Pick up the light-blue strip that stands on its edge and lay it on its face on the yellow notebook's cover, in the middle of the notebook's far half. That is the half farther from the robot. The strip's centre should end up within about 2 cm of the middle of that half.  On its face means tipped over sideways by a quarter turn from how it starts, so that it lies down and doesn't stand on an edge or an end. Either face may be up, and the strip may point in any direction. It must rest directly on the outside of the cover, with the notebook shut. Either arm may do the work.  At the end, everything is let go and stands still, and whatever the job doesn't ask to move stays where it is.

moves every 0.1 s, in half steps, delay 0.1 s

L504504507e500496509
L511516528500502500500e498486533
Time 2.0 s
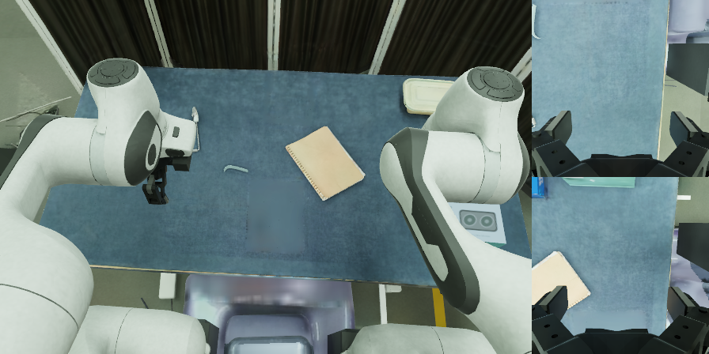C565 R573685326501600501493501400085e564604206 L446692330500600494495494400085e439603216

L524536557503506501500e498472572
L543562591503510501500e500458621
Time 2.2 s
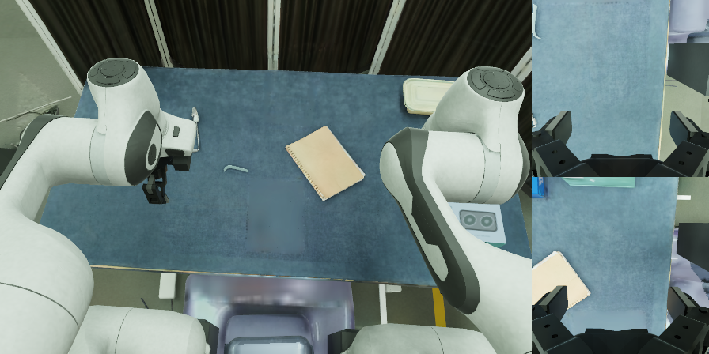C565 R573685326501600501493501400085e564604206 L446692331500600495494495400085e439602217

L562594617501512502500e506452670
L576624631498514501500e517454710
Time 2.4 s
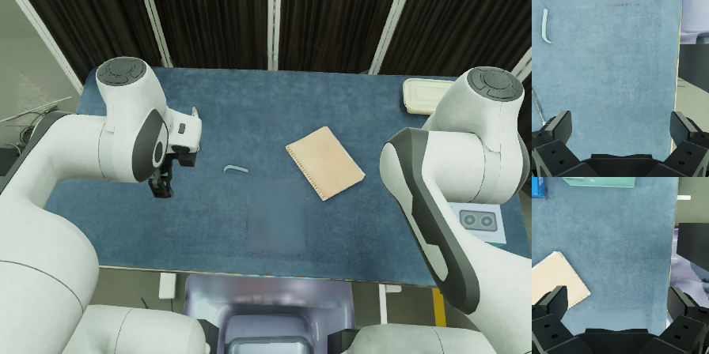C565 R573685326501600501493501400085e564604206 L449695337500600498492498400085e438600223

L589652638498514501500e530468739
L598672633498514501500e542488751
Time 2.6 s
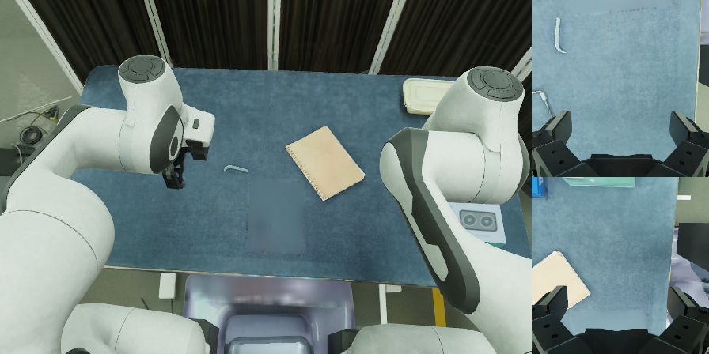C565 R573685326501600501493501400085e564604206 L455705348500600499486500401085e439596239

L602684620498512501500e553512747
L599684601498512501500e560532730
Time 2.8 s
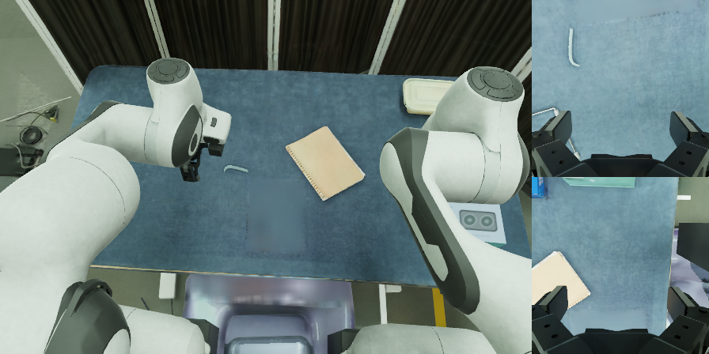C565 R573685326501600501493501400085e564604206 L460714354500600500483500401085e441595251

L587672580498510501500e559546700
L572646561500506500500e552550661
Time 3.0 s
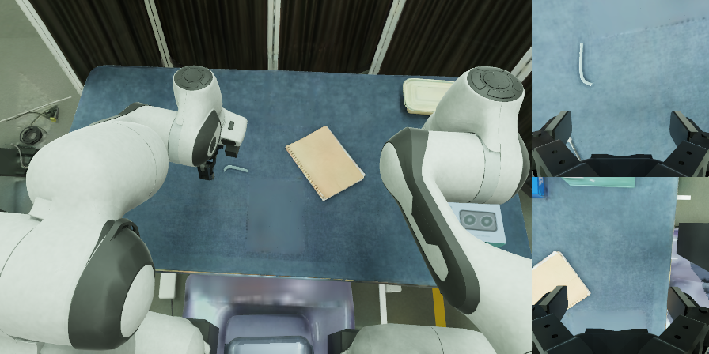C565 R573685326501600501493501400085e564604206 L467727360500600500479500402085e445597266

L549606544e539542613
L526562531e525528566
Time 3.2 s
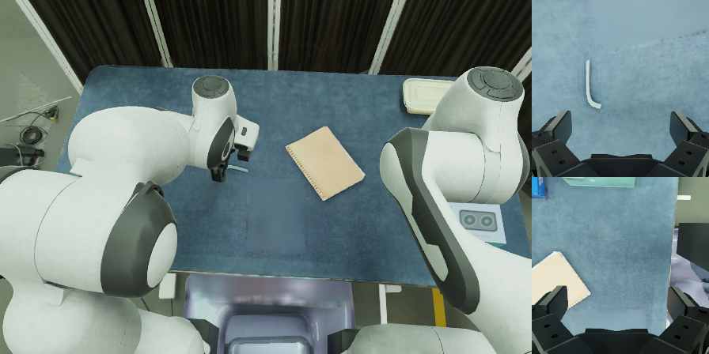C565 R573685326501600501493501400085e564604206 L474740364500600499476499403085e449601279

L511528524
L505510518
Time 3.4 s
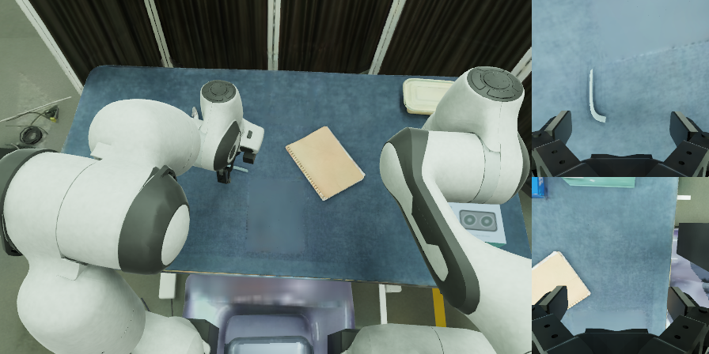C565 R573685326501600501493501400085e564604206 L475743365500600499476499403085e450602282

L502504512
L502504508
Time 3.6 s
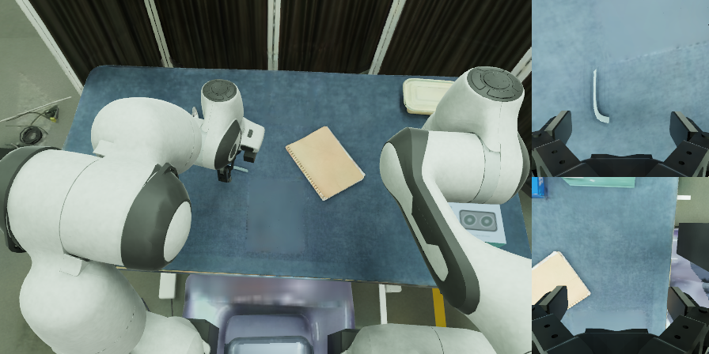C565 R573685326501600501493501400085e564604206 L475743366500600499476499403085e451602283

L500506504
L502506504
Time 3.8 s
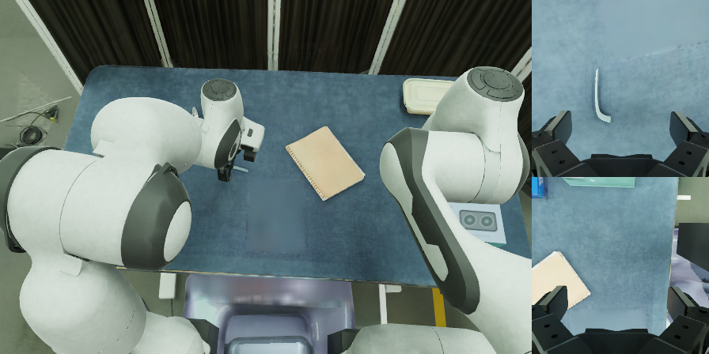C565 R573685326501600501493501400085e564604206 L475743366500600499476499403085e451602283

L502508504
L501506502
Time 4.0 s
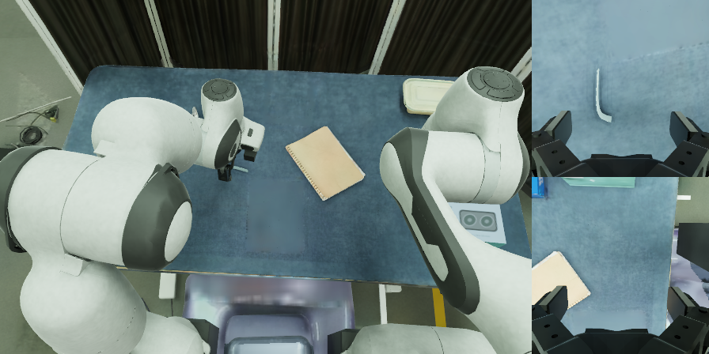C565 R573685326501600501493501400085e564604206 L475743367500600500477500403085e451603283

L501506502
hold
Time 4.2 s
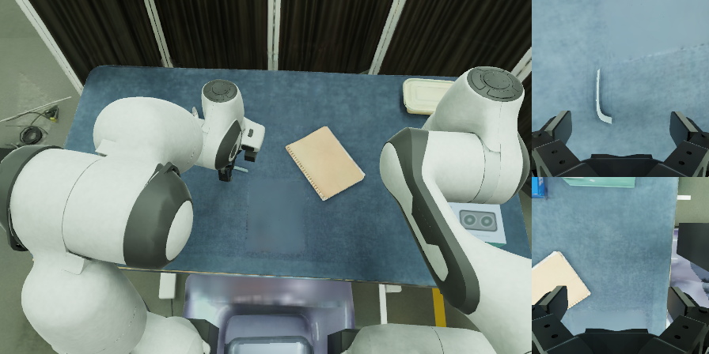C565 R573685326501600501493501400085e564604206 L475743367500600500477500403085e451603284

hold
hold
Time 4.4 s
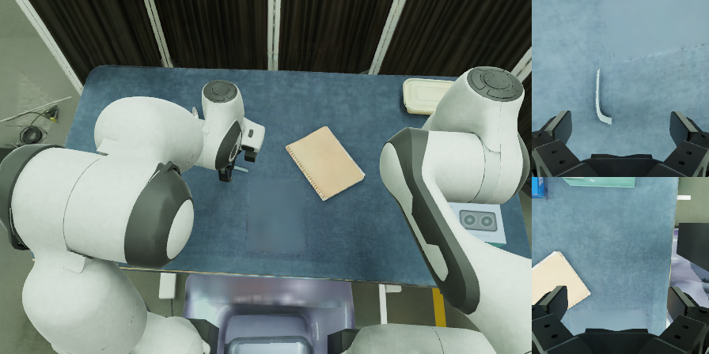C565 R573685326501600501493501400085e564604206 L475744367500600500477500403085e451603284

hold
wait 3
L503522514500502500460
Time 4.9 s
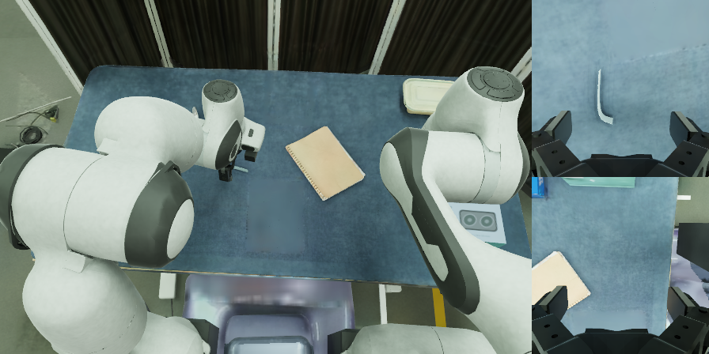C565 R573685326501600501493501400085e564604206 L475744367500600500477500403085e451603284

L506540528500502500460
L507552537500502500460
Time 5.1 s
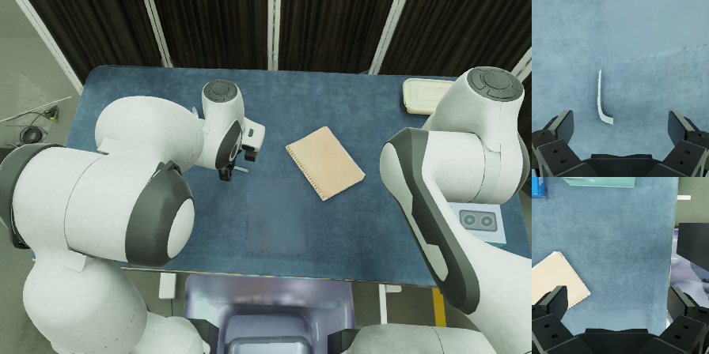C565 R573685326501600501493501400085e564604206 L476744367500600500477500403077e451603285

L508556539500502500461
L506544531498502501470
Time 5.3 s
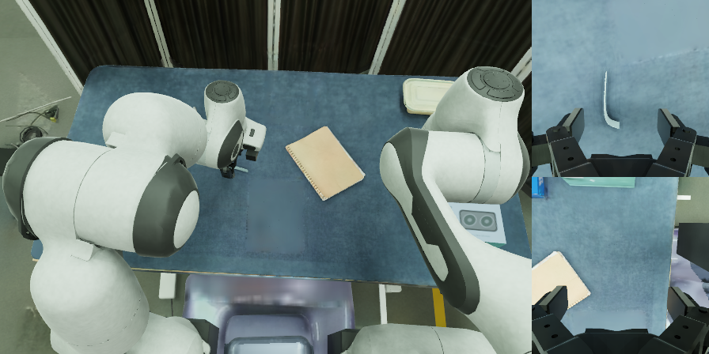C565 R573685326501600501493501400085e564604206 L476749370500600500477500403056e453606289

L504538523500502500479
L502532517500502500487
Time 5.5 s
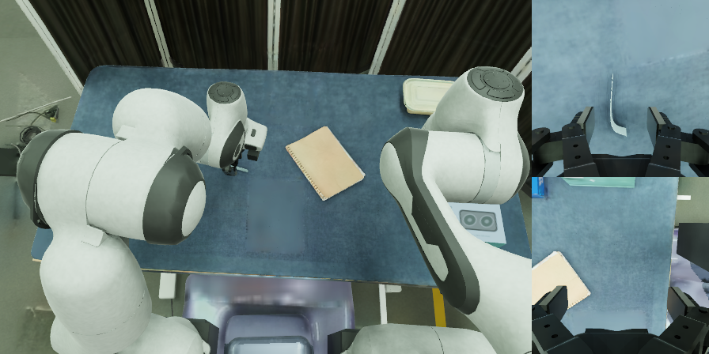C565 R573685326501600501493501400085e564604206 L477751372500600500477500403042e454608292

L500528512
L500524509
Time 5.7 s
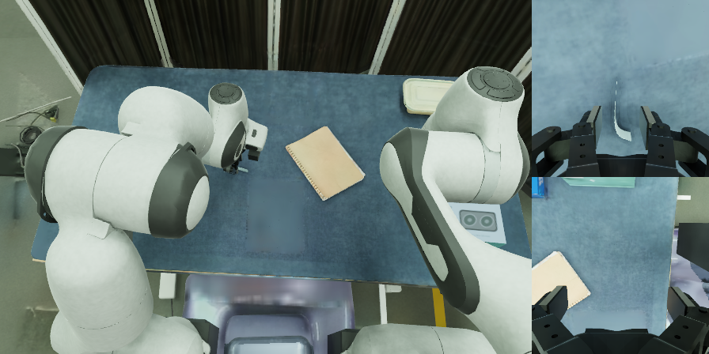C565 R573685326501600501493501400085e564604206 L477754373500600500477500403034e454609294

L499522507
L499520507
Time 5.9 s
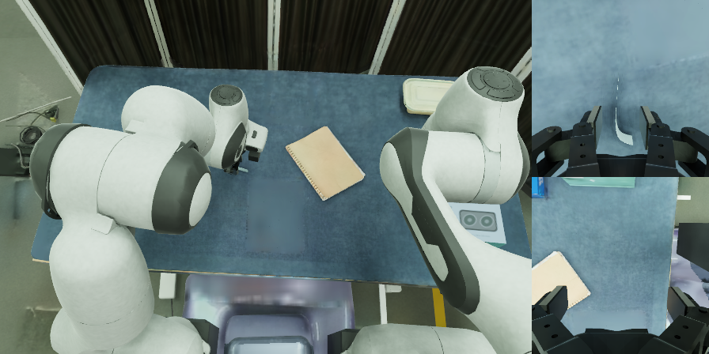C565 R573685326501600501493501400085e564604206 L477756373500600500477500403034e455610296

L499520507
L499518507
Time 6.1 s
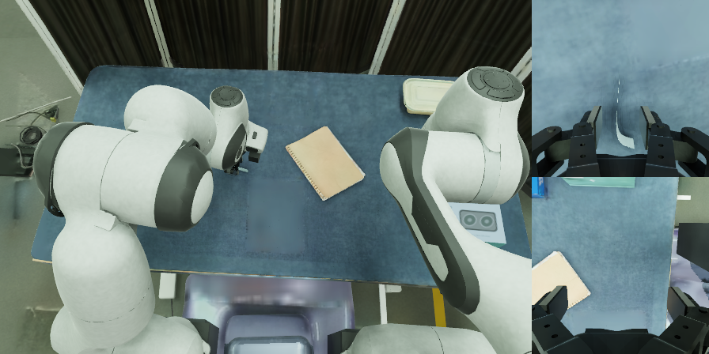C565 R573685326501600501493501400085e564604206 L477757373500600500477500403034e455611297

L499514507
L498508505
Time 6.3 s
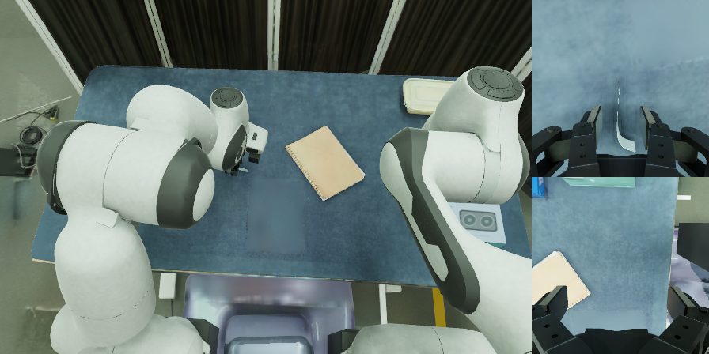C565 R573685326501600501493501400085e564604206 L477758373500600500477500403034e455612298

L498504505
L498500505
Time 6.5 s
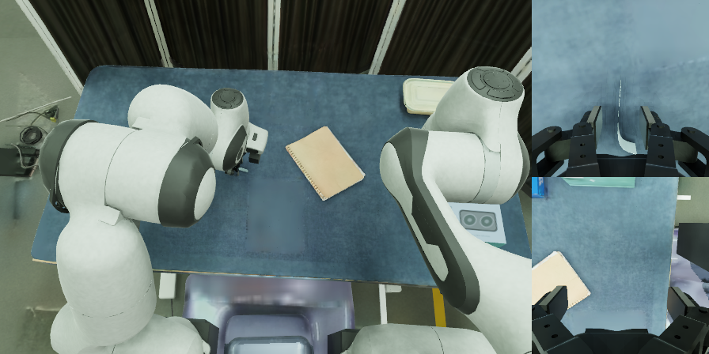C565 R573685326501600501493501400085e564604206 L477759373500600500477500403034e455612298

L497498504
L499500503
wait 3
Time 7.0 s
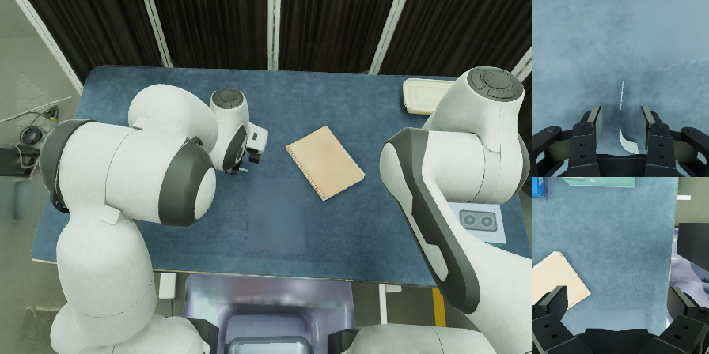C565 R573685326501600501493501400085e564604206 L477759374500600500477500403034e456612298

L498500501499502498466
L498500501499502498466
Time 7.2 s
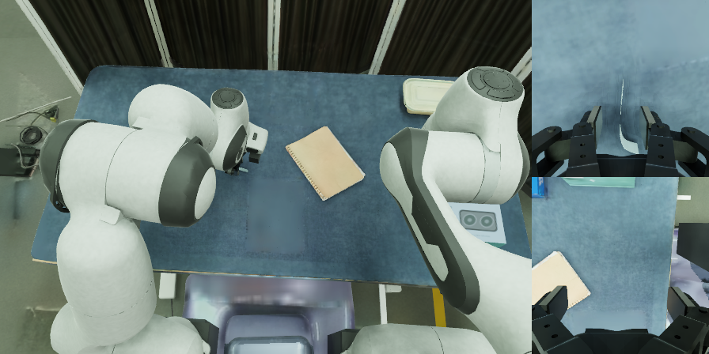C565 R573685326501600501493501400085e564604206 L477759374500600500477500403032e456612298

L498500501499502498470
L498498501499500498478
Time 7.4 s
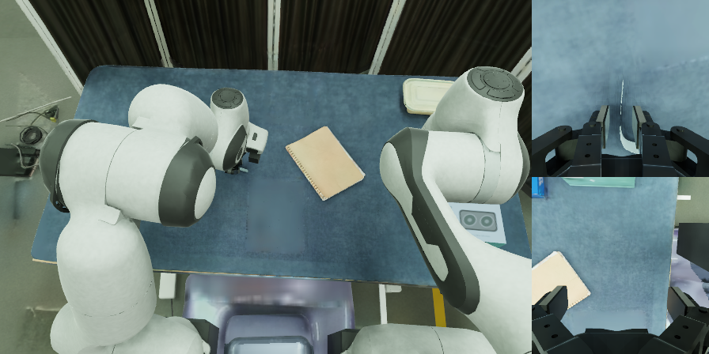C565 R573685326501600501493501400085e564604206 L477759374500600500476500403017e455612298

L500498500499500498487
hold
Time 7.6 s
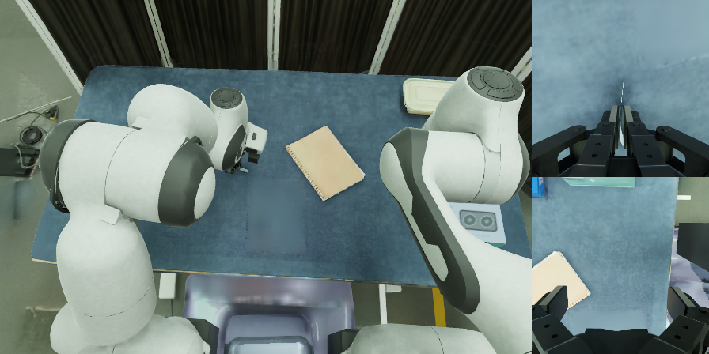C565 R573685326501600501493501400085e564604206 L477759374500600500476500403003e455612299

L505482497
L508462498
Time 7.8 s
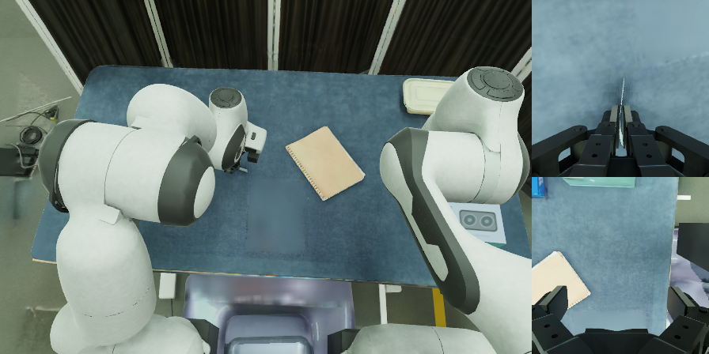C565 R573685326501600501493501400085e564604206 L476759374500600500476500403003e455612299

L518438499
L525414500
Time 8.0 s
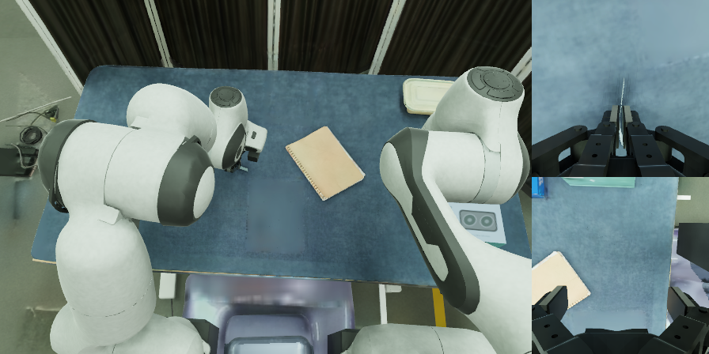C565 R573685326501600501493501400085e564604206 L477758375500600501476501403003e455612298

L519424494
L514442488
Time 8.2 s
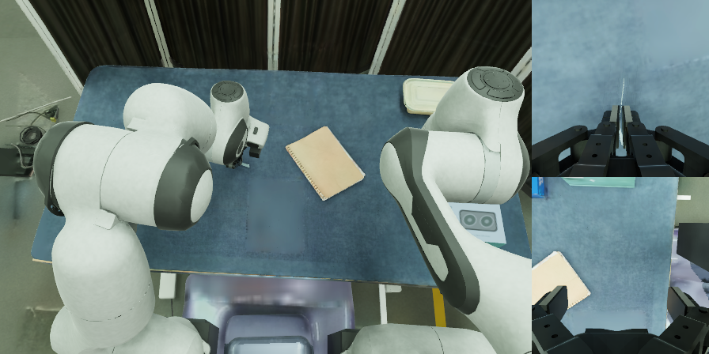C565 R573685326501600501493501400085e564604206 L479753377500600501475501403003e455610296

L507466483
L503484480496496502497
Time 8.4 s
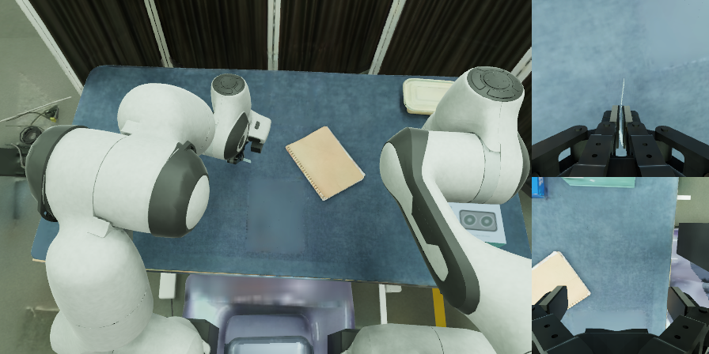C565 R573685326501600501493501400085e564604206 L479750377501600502475502403003e454609294

L502490478496496502497
L502490478496496502497
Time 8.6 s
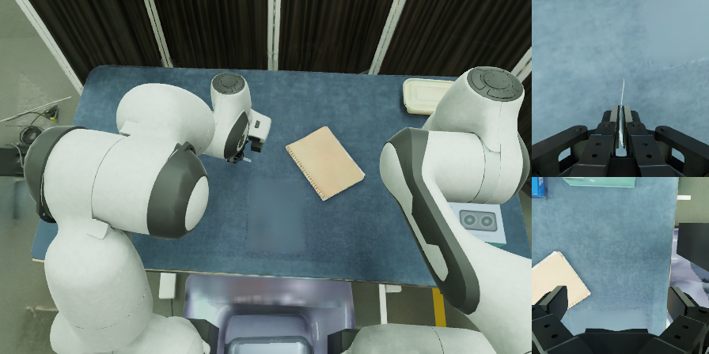C565 R573685326501600501493501400085e564604206 L479749377501600501475502403003e454609294

L503490480
L503490485
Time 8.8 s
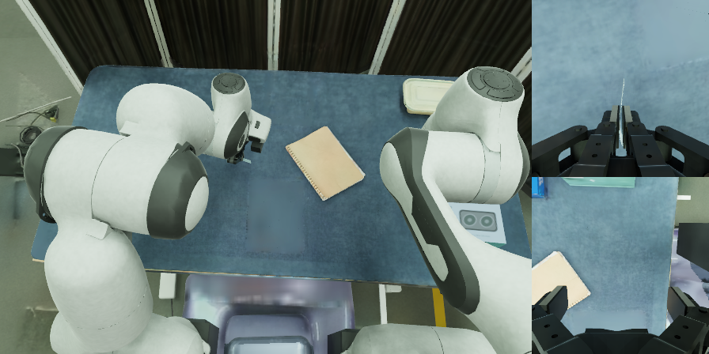C565 R573685326501600501493501400085e564604206 L480749376500600501475501403003e454608293

L500490488
L499494494
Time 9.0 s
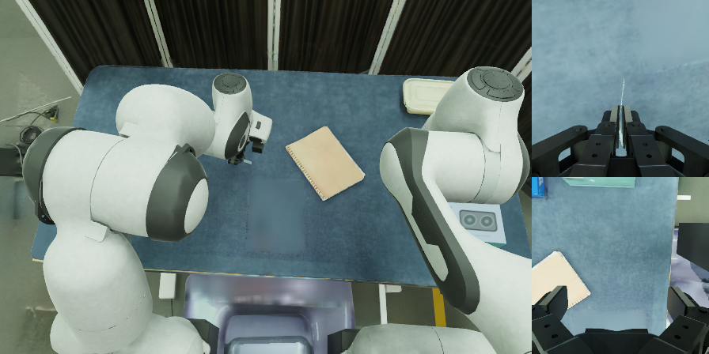C565 R573685326501600501493501400085e564604206 L480748375500600500476500403003e454608292

L496498497
L496500500
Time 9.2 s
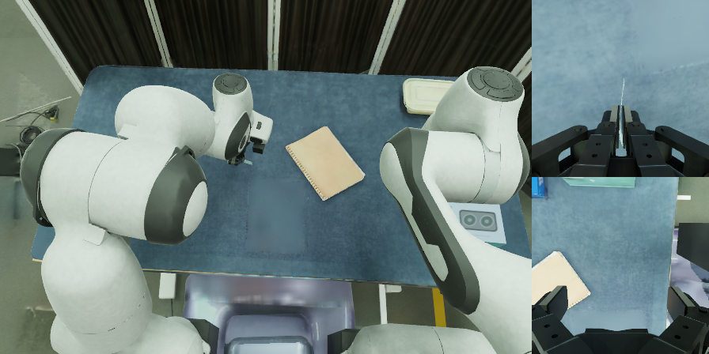C565 R573685326501600501493501400085e564604206 L480748375500600500476500403003e454607292

L496502502
L497502504
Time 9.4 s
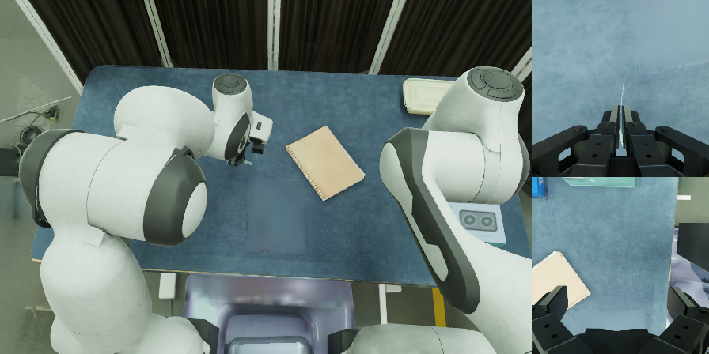C565 R573685326501600501493501400085e564604206 L480748374500600500477500403003e454607291

L497502504
L499502503
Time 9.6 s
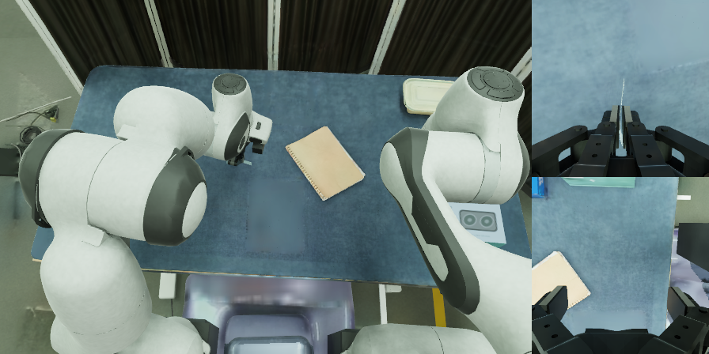C565 R573685326501600501493501400085e564604206 L480748374500600500477500403003e454607291

L500502504
hold
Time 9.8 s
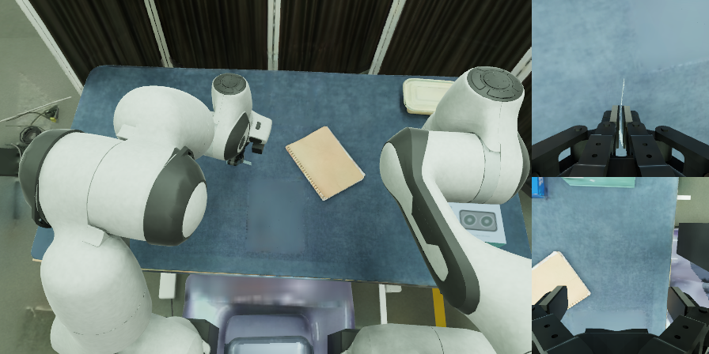C565 R573685326501600501493501400085e564604206 L480748374500600500477500403003e454607291

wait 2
L508496510496490497497
L516490516493480495497
L529484523489468492497
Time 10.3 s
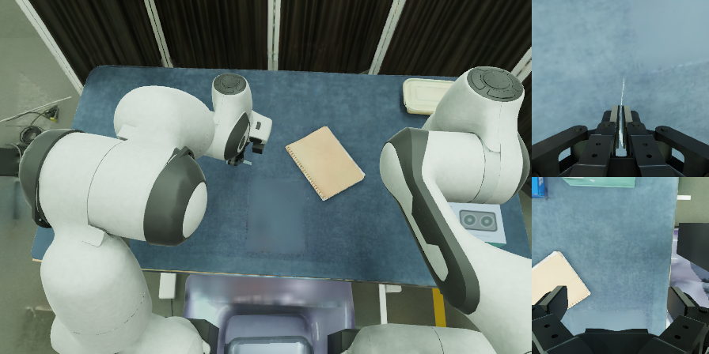C565 R573685326501600501493501400085e564604206 L480747374501600499480499402003e454607291

L540482531485460490497
L550486534483454489497
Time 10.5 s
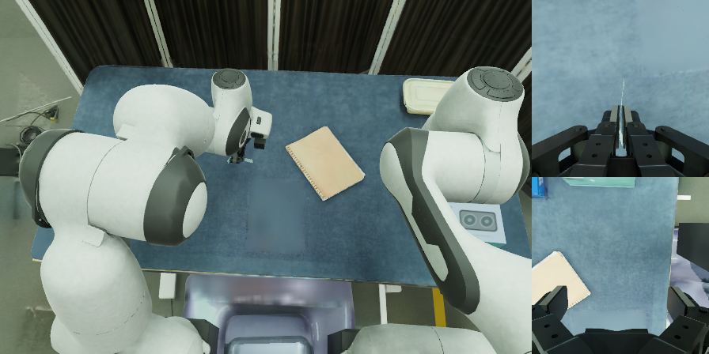C565 R573685326501600501493501400085e564604206 L481746375502600497487498401003e454607292

L558492535482452487497
L565500535479452486497
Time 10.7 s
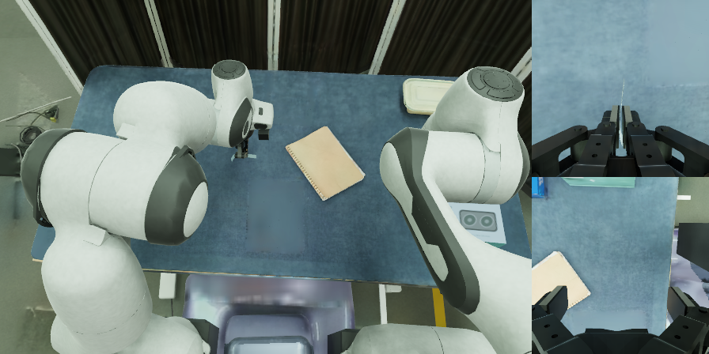C565 R573685326501600501493501400085e564604206 L484743377505600494498494400003e454608292

L567504534478452485497
L571506534475454484497
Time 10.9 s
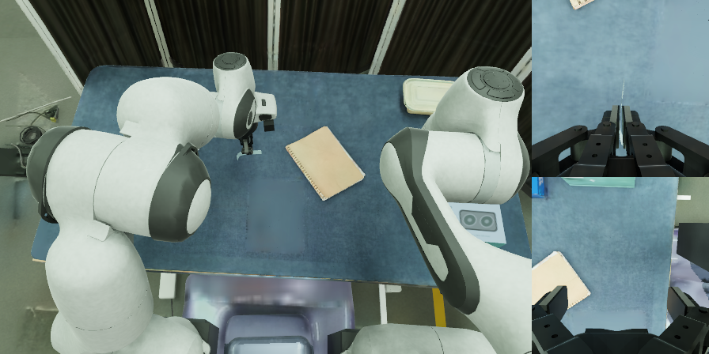C565 R573685326501600501493501400085e564604206 L488742379509599491510490401003e455609294

L574508535475454484497
L576508534475454484497
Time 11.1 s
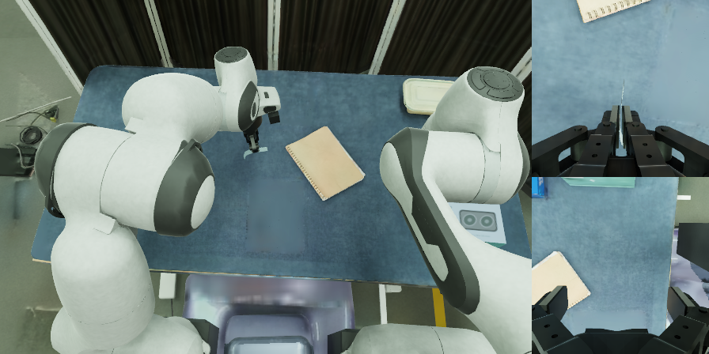C565 R573685326501600501493501400085e564604206 L493742380515598486524482404003e456611297

L578510535474454482497
L582512533473454483497
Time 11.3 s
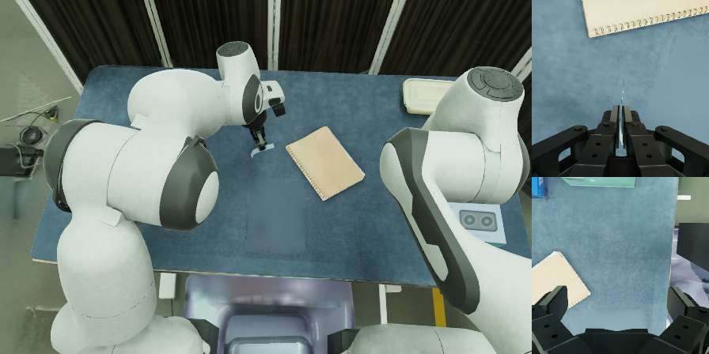C565 R573685326501600501493501400085e564604206 L497742381519597483532478408003e457613298

L584512534472454481497
L586514533471456480497
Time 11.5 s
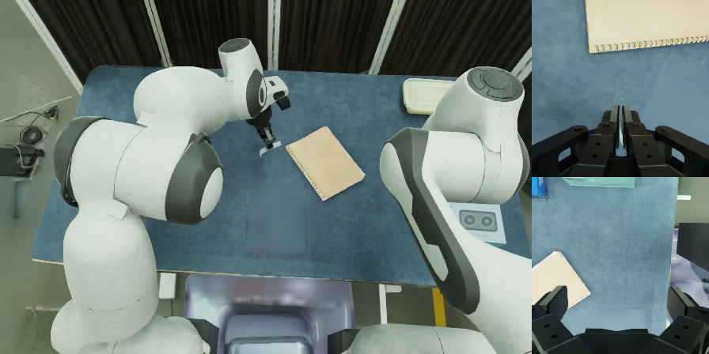C565 R573685326501600501493501400085e564604206 L502742383524595480541471414003e458615301

L587516534471456480497
L587518534470458478497
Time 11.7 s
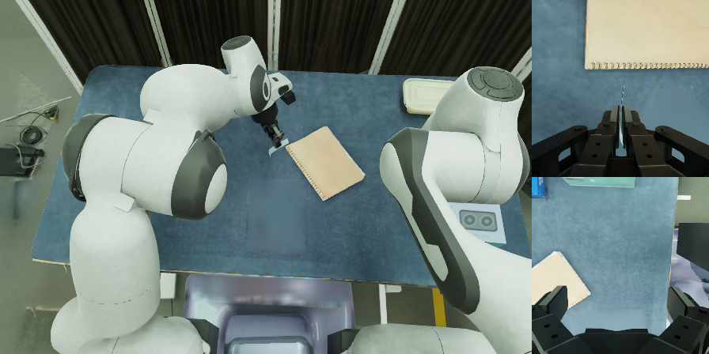C565 R573685326501600501493501400085e564604206 L508742384530592477549464421003e459617304

L588520536467458477497
L590524535467460477497
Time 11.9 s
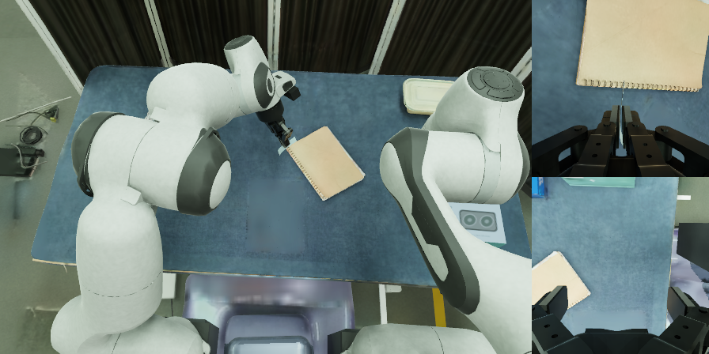C565 R573685326501600501493501400085e564604206 L515743385538589474557455431003e460621307

L591526537466460475497
L588532536466464475497
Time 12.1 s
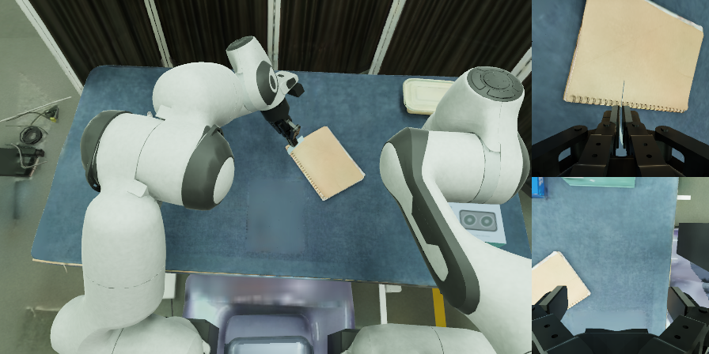C565 R573685326501600501493501400085e564604206 L520744386543586472560449438003e461624310

L578534535470468478497
L568534533472472479497
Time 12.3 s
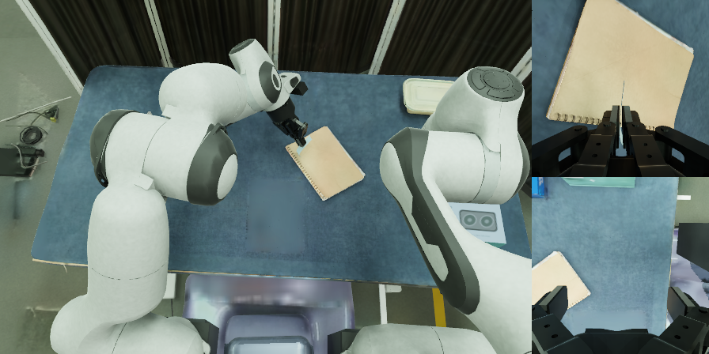C565 R573685326501600501493501400085e564604206 L526747387549582469563442448003e462628313

L549522530481480483497
L535520526485486485497
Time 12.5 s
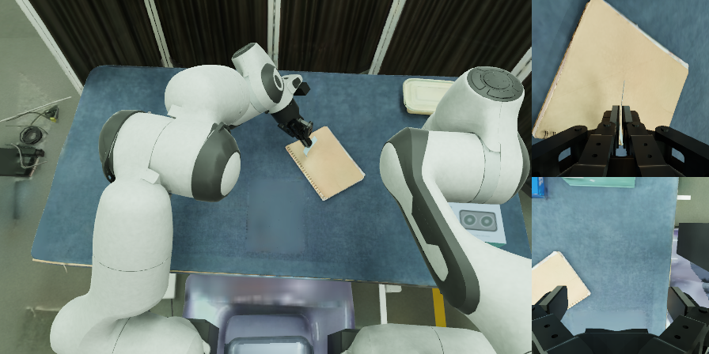C565 R573685326501600501493501400085e564604206 L530750388553578468564438455003e462632316

L527518524489490488497
L523518522491490487497
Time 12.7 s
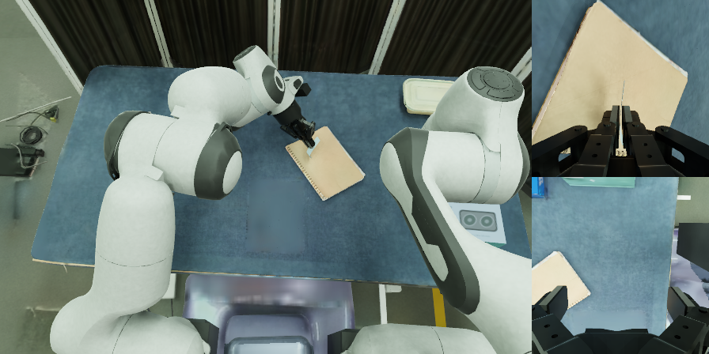C565 R573685326501600501493501400085e564604206 L532752389556576467565436459003e463635317

L522518520491492487497
L519516519492492489497
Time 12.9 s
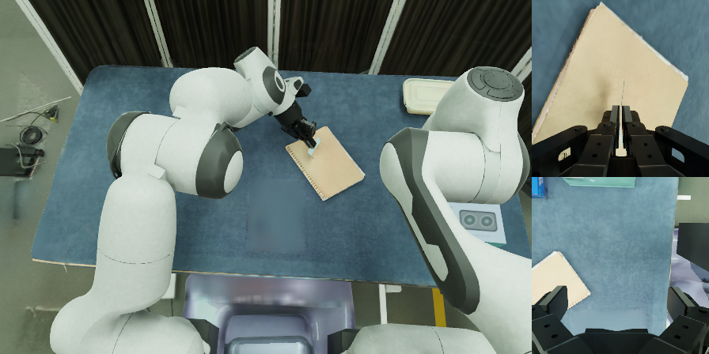C565 R573685326501600501493501400085e564604206 L533753389556576467565435460003e463636318

L519516519492492489497
L519514519493492488497
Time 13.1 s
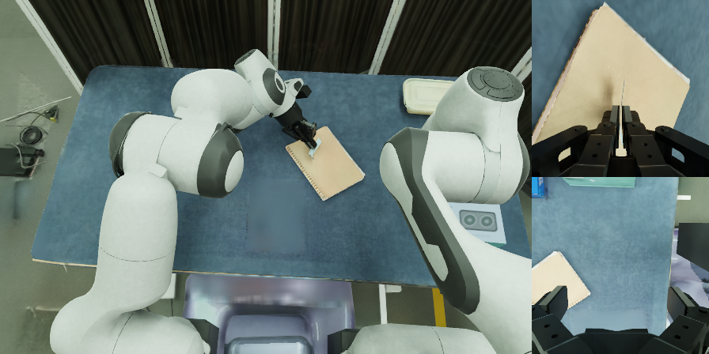C565 R573685326501600501493501400085e564604206 L534755389557575467565434462003e463638319

L519512519493492488497
L517508518494494489497
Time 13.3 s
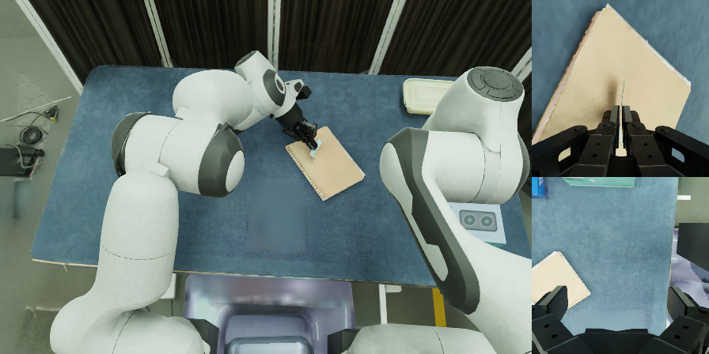C565 R573685326501600501493501400085e564604206 L534756389558574466565433463003e463639320

L512502518494494489497
L511498517497494490497
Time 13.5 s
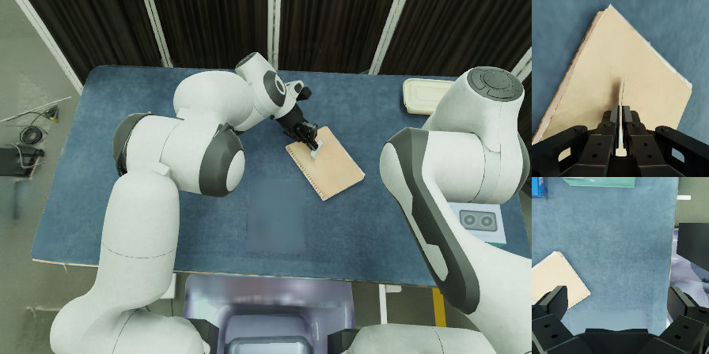C565 R573685326501600501493501400085e564604206 L535757389558574466564433464003e463640320

L509496516497496490497
L509496516497496490497
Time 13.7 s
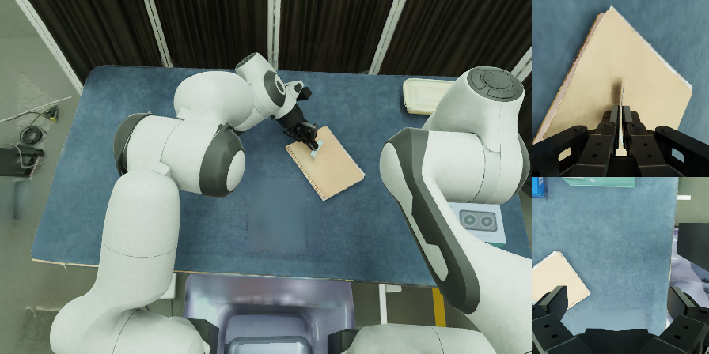C565 R573685326501600501493501400085e564604206 L535757390559574466564432464003e463641320

L509496516497496490497
L507496512496496493497
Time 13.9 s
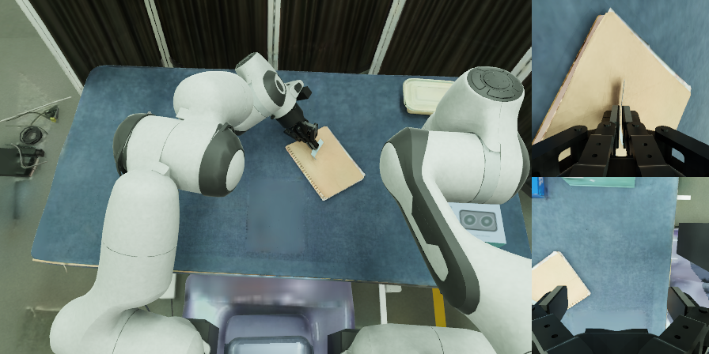C565 R573685326501600501493501400085e564604206 L536757390560573466564432465003e463641321

L505500509497498495497
L504500503
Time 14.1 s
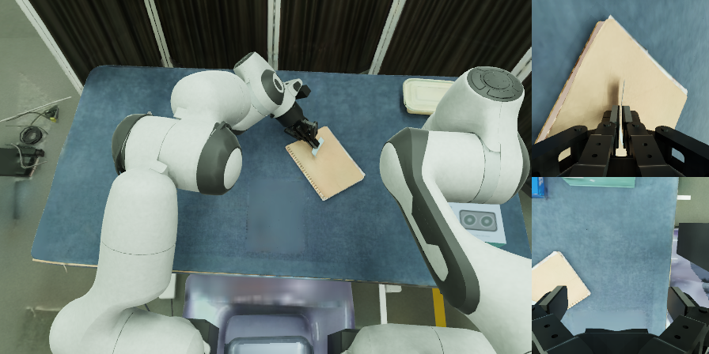C565 R573685326501600501493501400085e564604206 L536757392562571466563430466003e462642322

hold
hold
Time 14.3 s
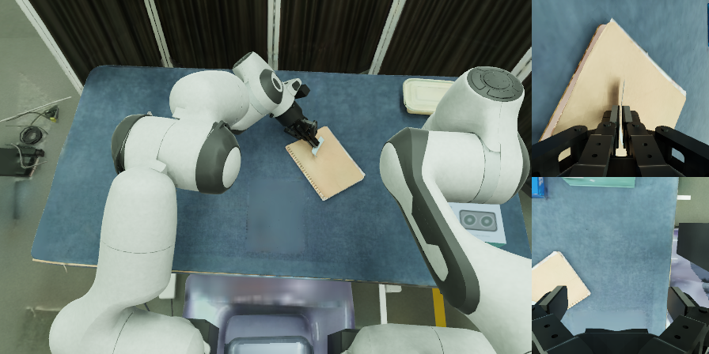C565 R573685326501600501493501400085e564604206 L536757392562571466562429467003e461643322

hold
hold
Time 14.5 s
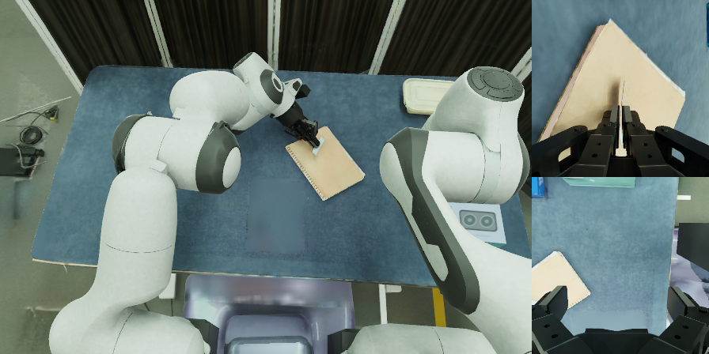C565 R573685326501600501493501400085e564604206 L536757392563570466562429467003e461643322

hold
hold
L496498500501500502514
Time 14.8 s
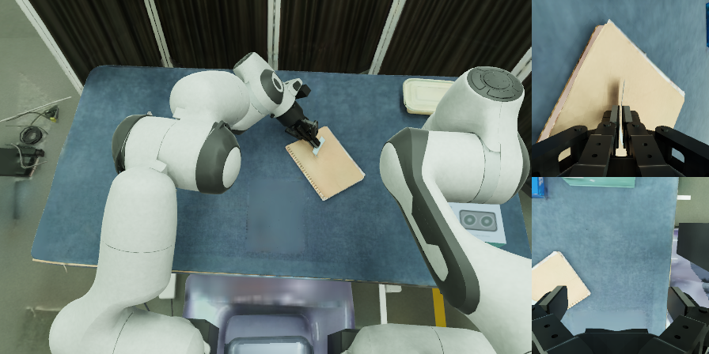C565 R573685326501600501493501400085e564604206 L537757392563570466562429467003e461643322

L494498501501500502506
L487496505
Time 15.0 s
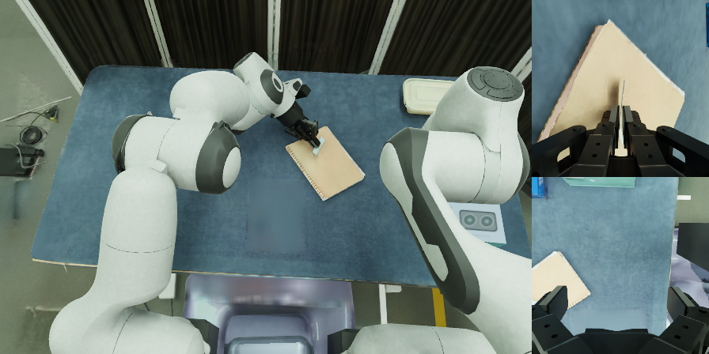C565 R573685326501600501493501400085e564604206 L537757392563570466562429467013e461643322

L478494510
L467484516
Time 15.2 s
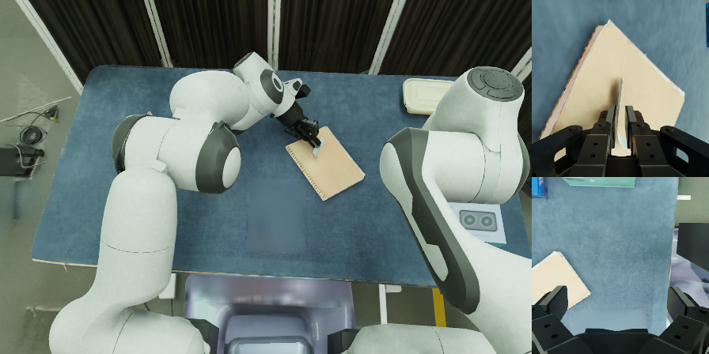C565 R573685326501600501493501400085e564604206 L536757392563570466562429467009e461643322

L458476519
L452450520
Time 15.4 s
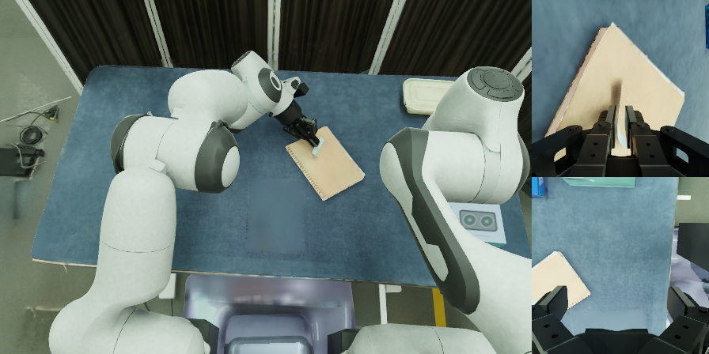C565 R573685326501600501493501400085e564604206 L534756394563570467562428467009e460643322

L449426519
L450402516
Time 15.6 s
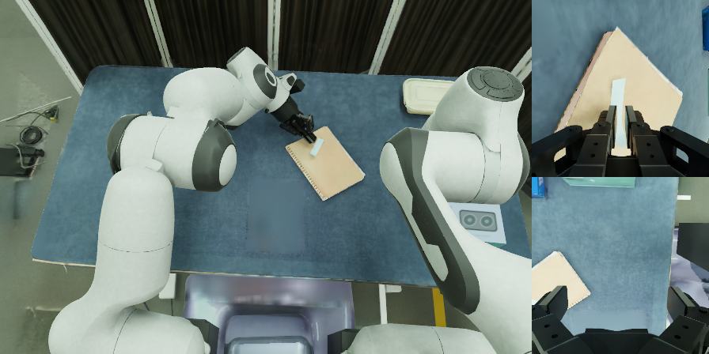C565 R573685326501600501493501400085e564604206 L532752396564569467561428468009e459642322

L452388513501502506500
L462416502501504506500
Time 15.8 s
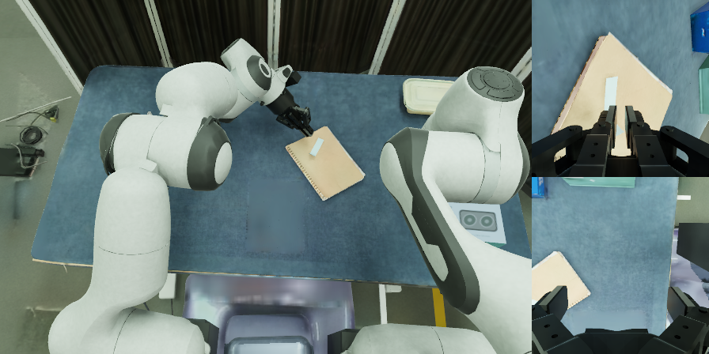C565 R573685326501600501493501400085e564604206 L530746397565569467561427468009e457639321

L472452495502504508500
L480486488502504508500
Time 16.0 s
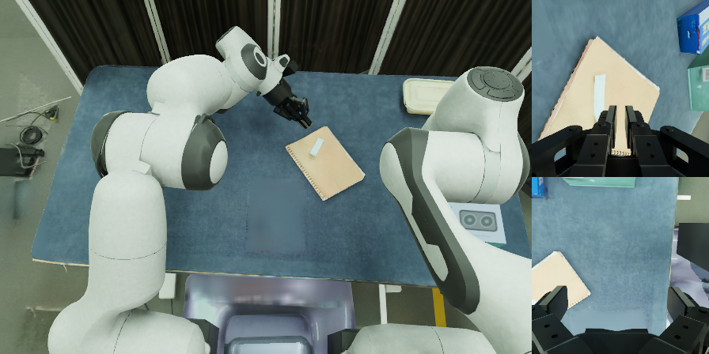C565 R573685326501600501493501400085e564604206 L528739399565569467560427467009e456636320

L483504486499502507500
L484510484499502507500
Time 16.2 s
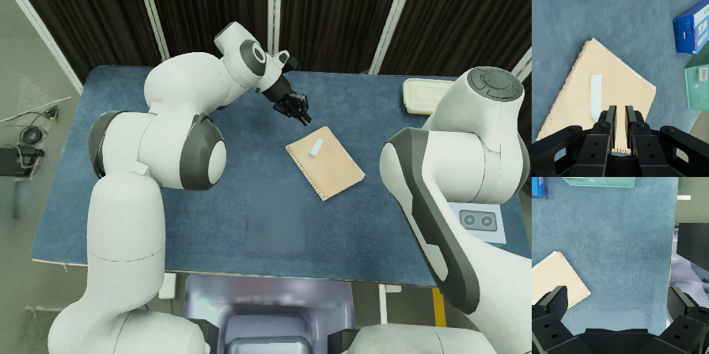C565 R573685326501600501493501400085e564604206 L528737399565569467560427467009e456635319

L485508485499502507500
L486506487499502507500
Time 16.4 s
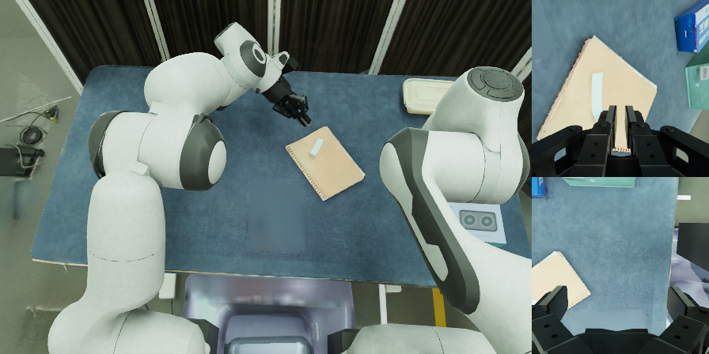C565 R573685326501600501493501400085e564604206 L527738398564569466561428467009e456635319

L489500492
L493496495
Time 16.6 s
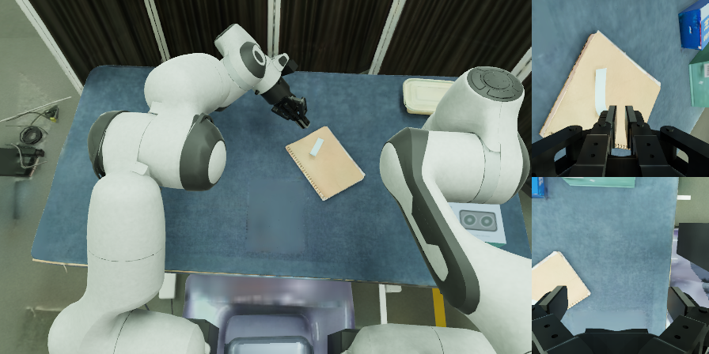C565 R573685326501600501493501400085e564604206 L526739398563570466562428467009e456635319

L496494497
L501494497
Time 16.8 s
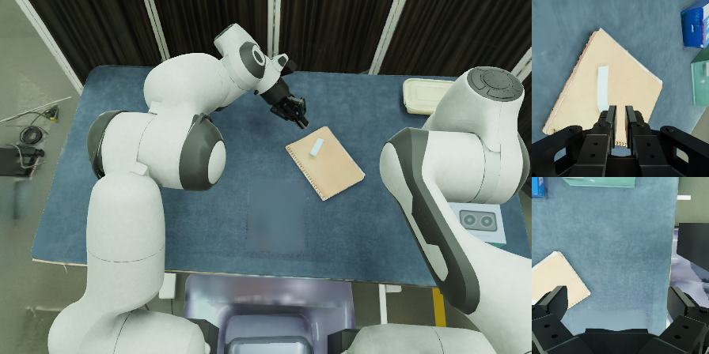C565 R573685326501600501493501400085e564604206 L526738397562570466562429467009e456635319

hold
hold
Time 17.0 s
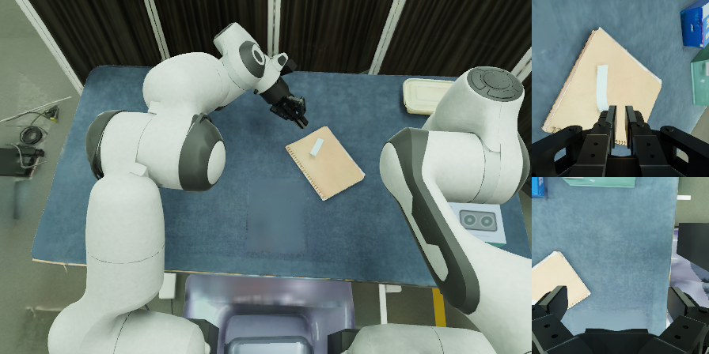C565 R573685326501600501493501400085e564604206 L525738397562571466562429467009e456634319

hold
L501504502
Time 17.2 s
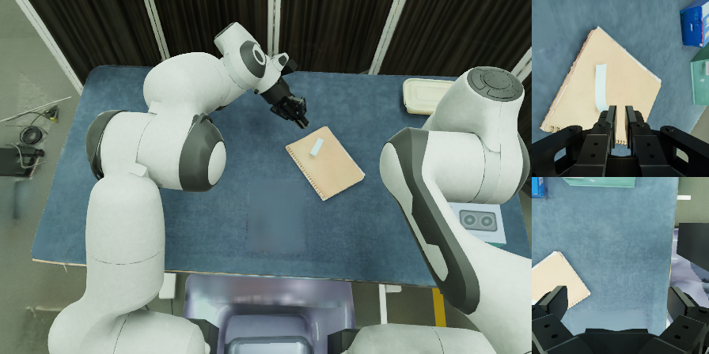C565 R573685326501600501493501400085e564604206 L526737397562571466562429467009e456634318

L499504503
L500502504
L500502504
L502502504
L502502504
L502502504
L502498504502500499540
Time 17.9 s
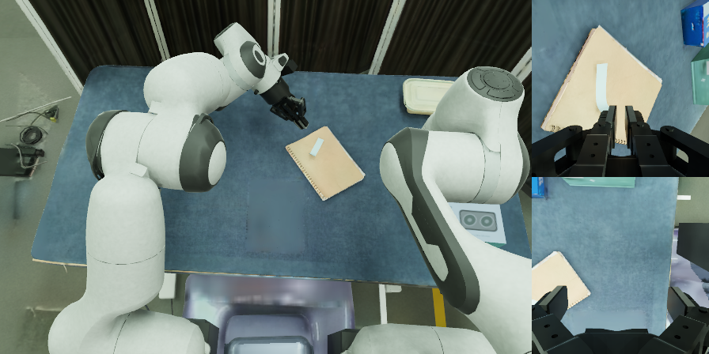C565 R573685326501600501493501400085e564604206 L526738397562571466563429467009e456634318

L502494504502500499540
L502494504502500499540
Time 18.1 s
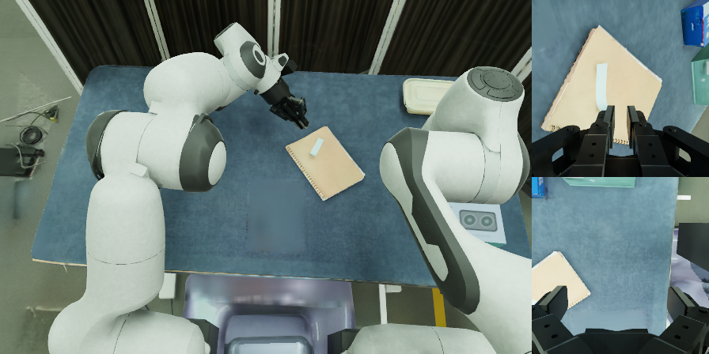C565 R573685326501600501493501400085e564604206 L526738397562571466563429467017e456634318

L502494504502500499540
L502494504502500499540
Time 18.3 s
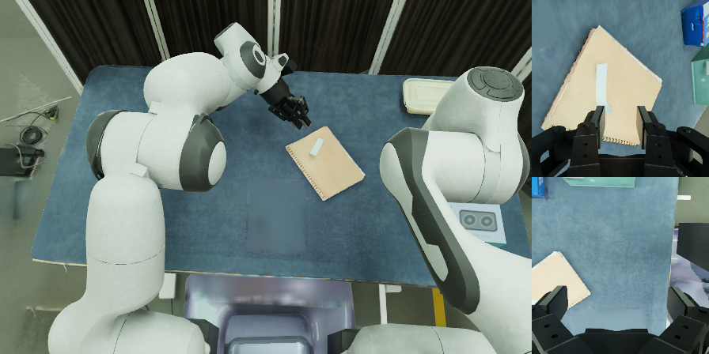C565 R573685326501600501493501400085e564604206 L526738397562571466563429467033e456634318

L502494504502500499540
L502494504502500499540
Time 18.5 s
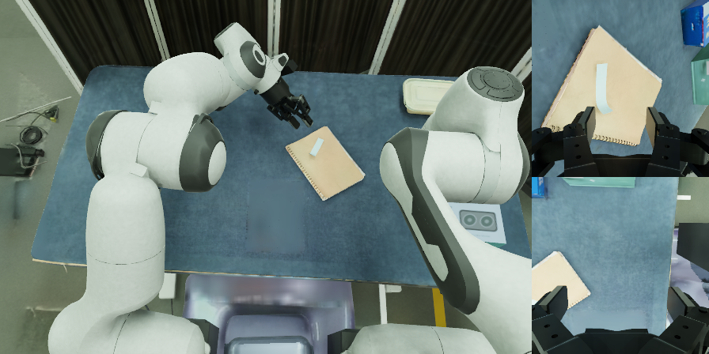C565 R573685326501600501493501400085e564604206 L526737397562571466563430467053e456634318

L502496504502500499531
L501498502502500499523
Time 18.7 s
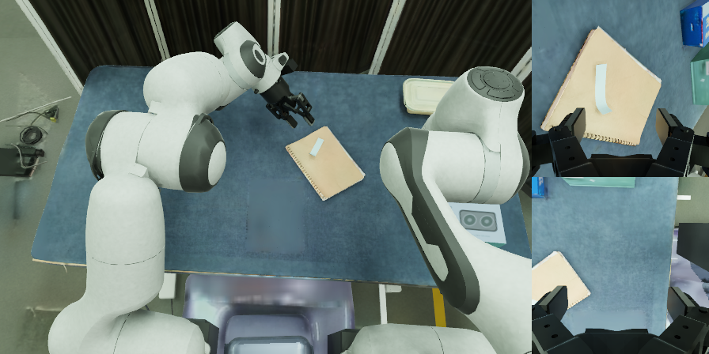C565 R573685326501600501493501400085e564604206 L526737397562571466563430467070e456633318

L501500502500500500515
L501502502499500498507
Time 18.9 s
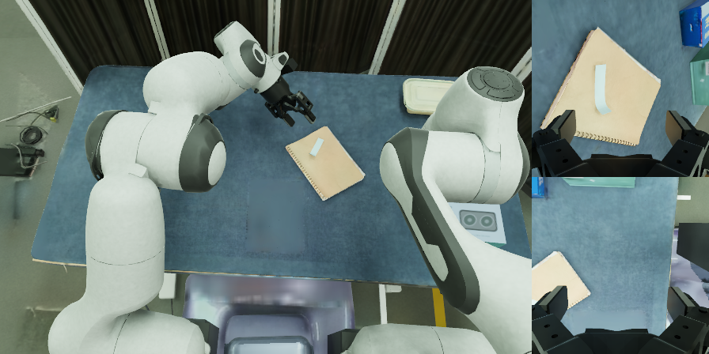C565 R573685326501600501493501400085e564604206 L526737397562571466563430466085e456633318

hold
hold
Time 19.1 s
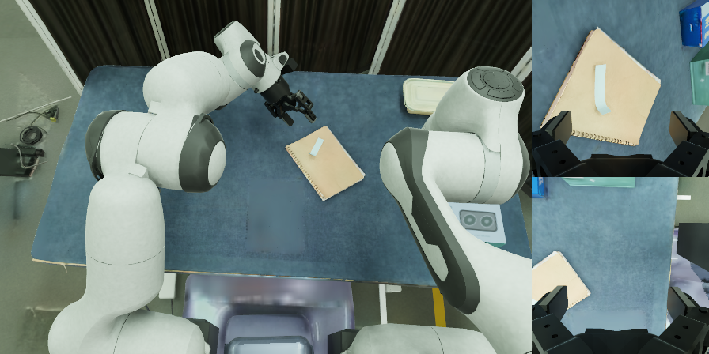C565 R573685326501600501493501400085e564604206 L526737397562571466563430466085e456633318

hold
hold
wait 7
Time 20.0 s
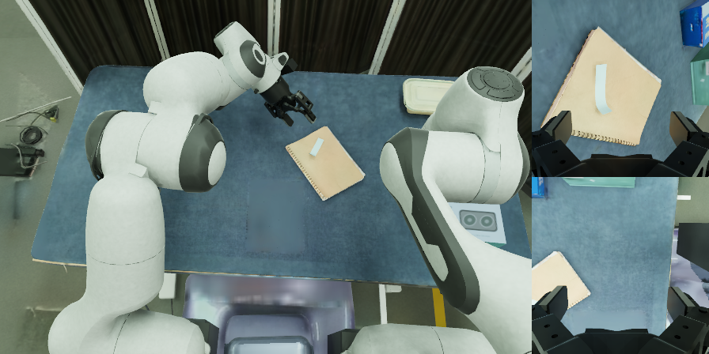C565 R573685326501600501493501400085e564604206 L525737397562571466563430467085e456633318

hold
hold
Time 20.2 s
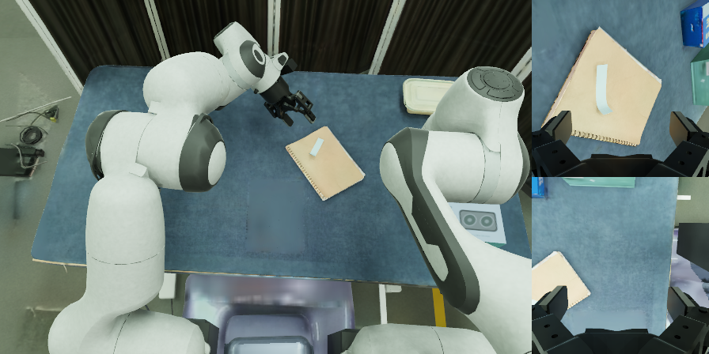C565 R573685326501600501493501400085e564604206 L525737397562571466563430467085e456634318

done
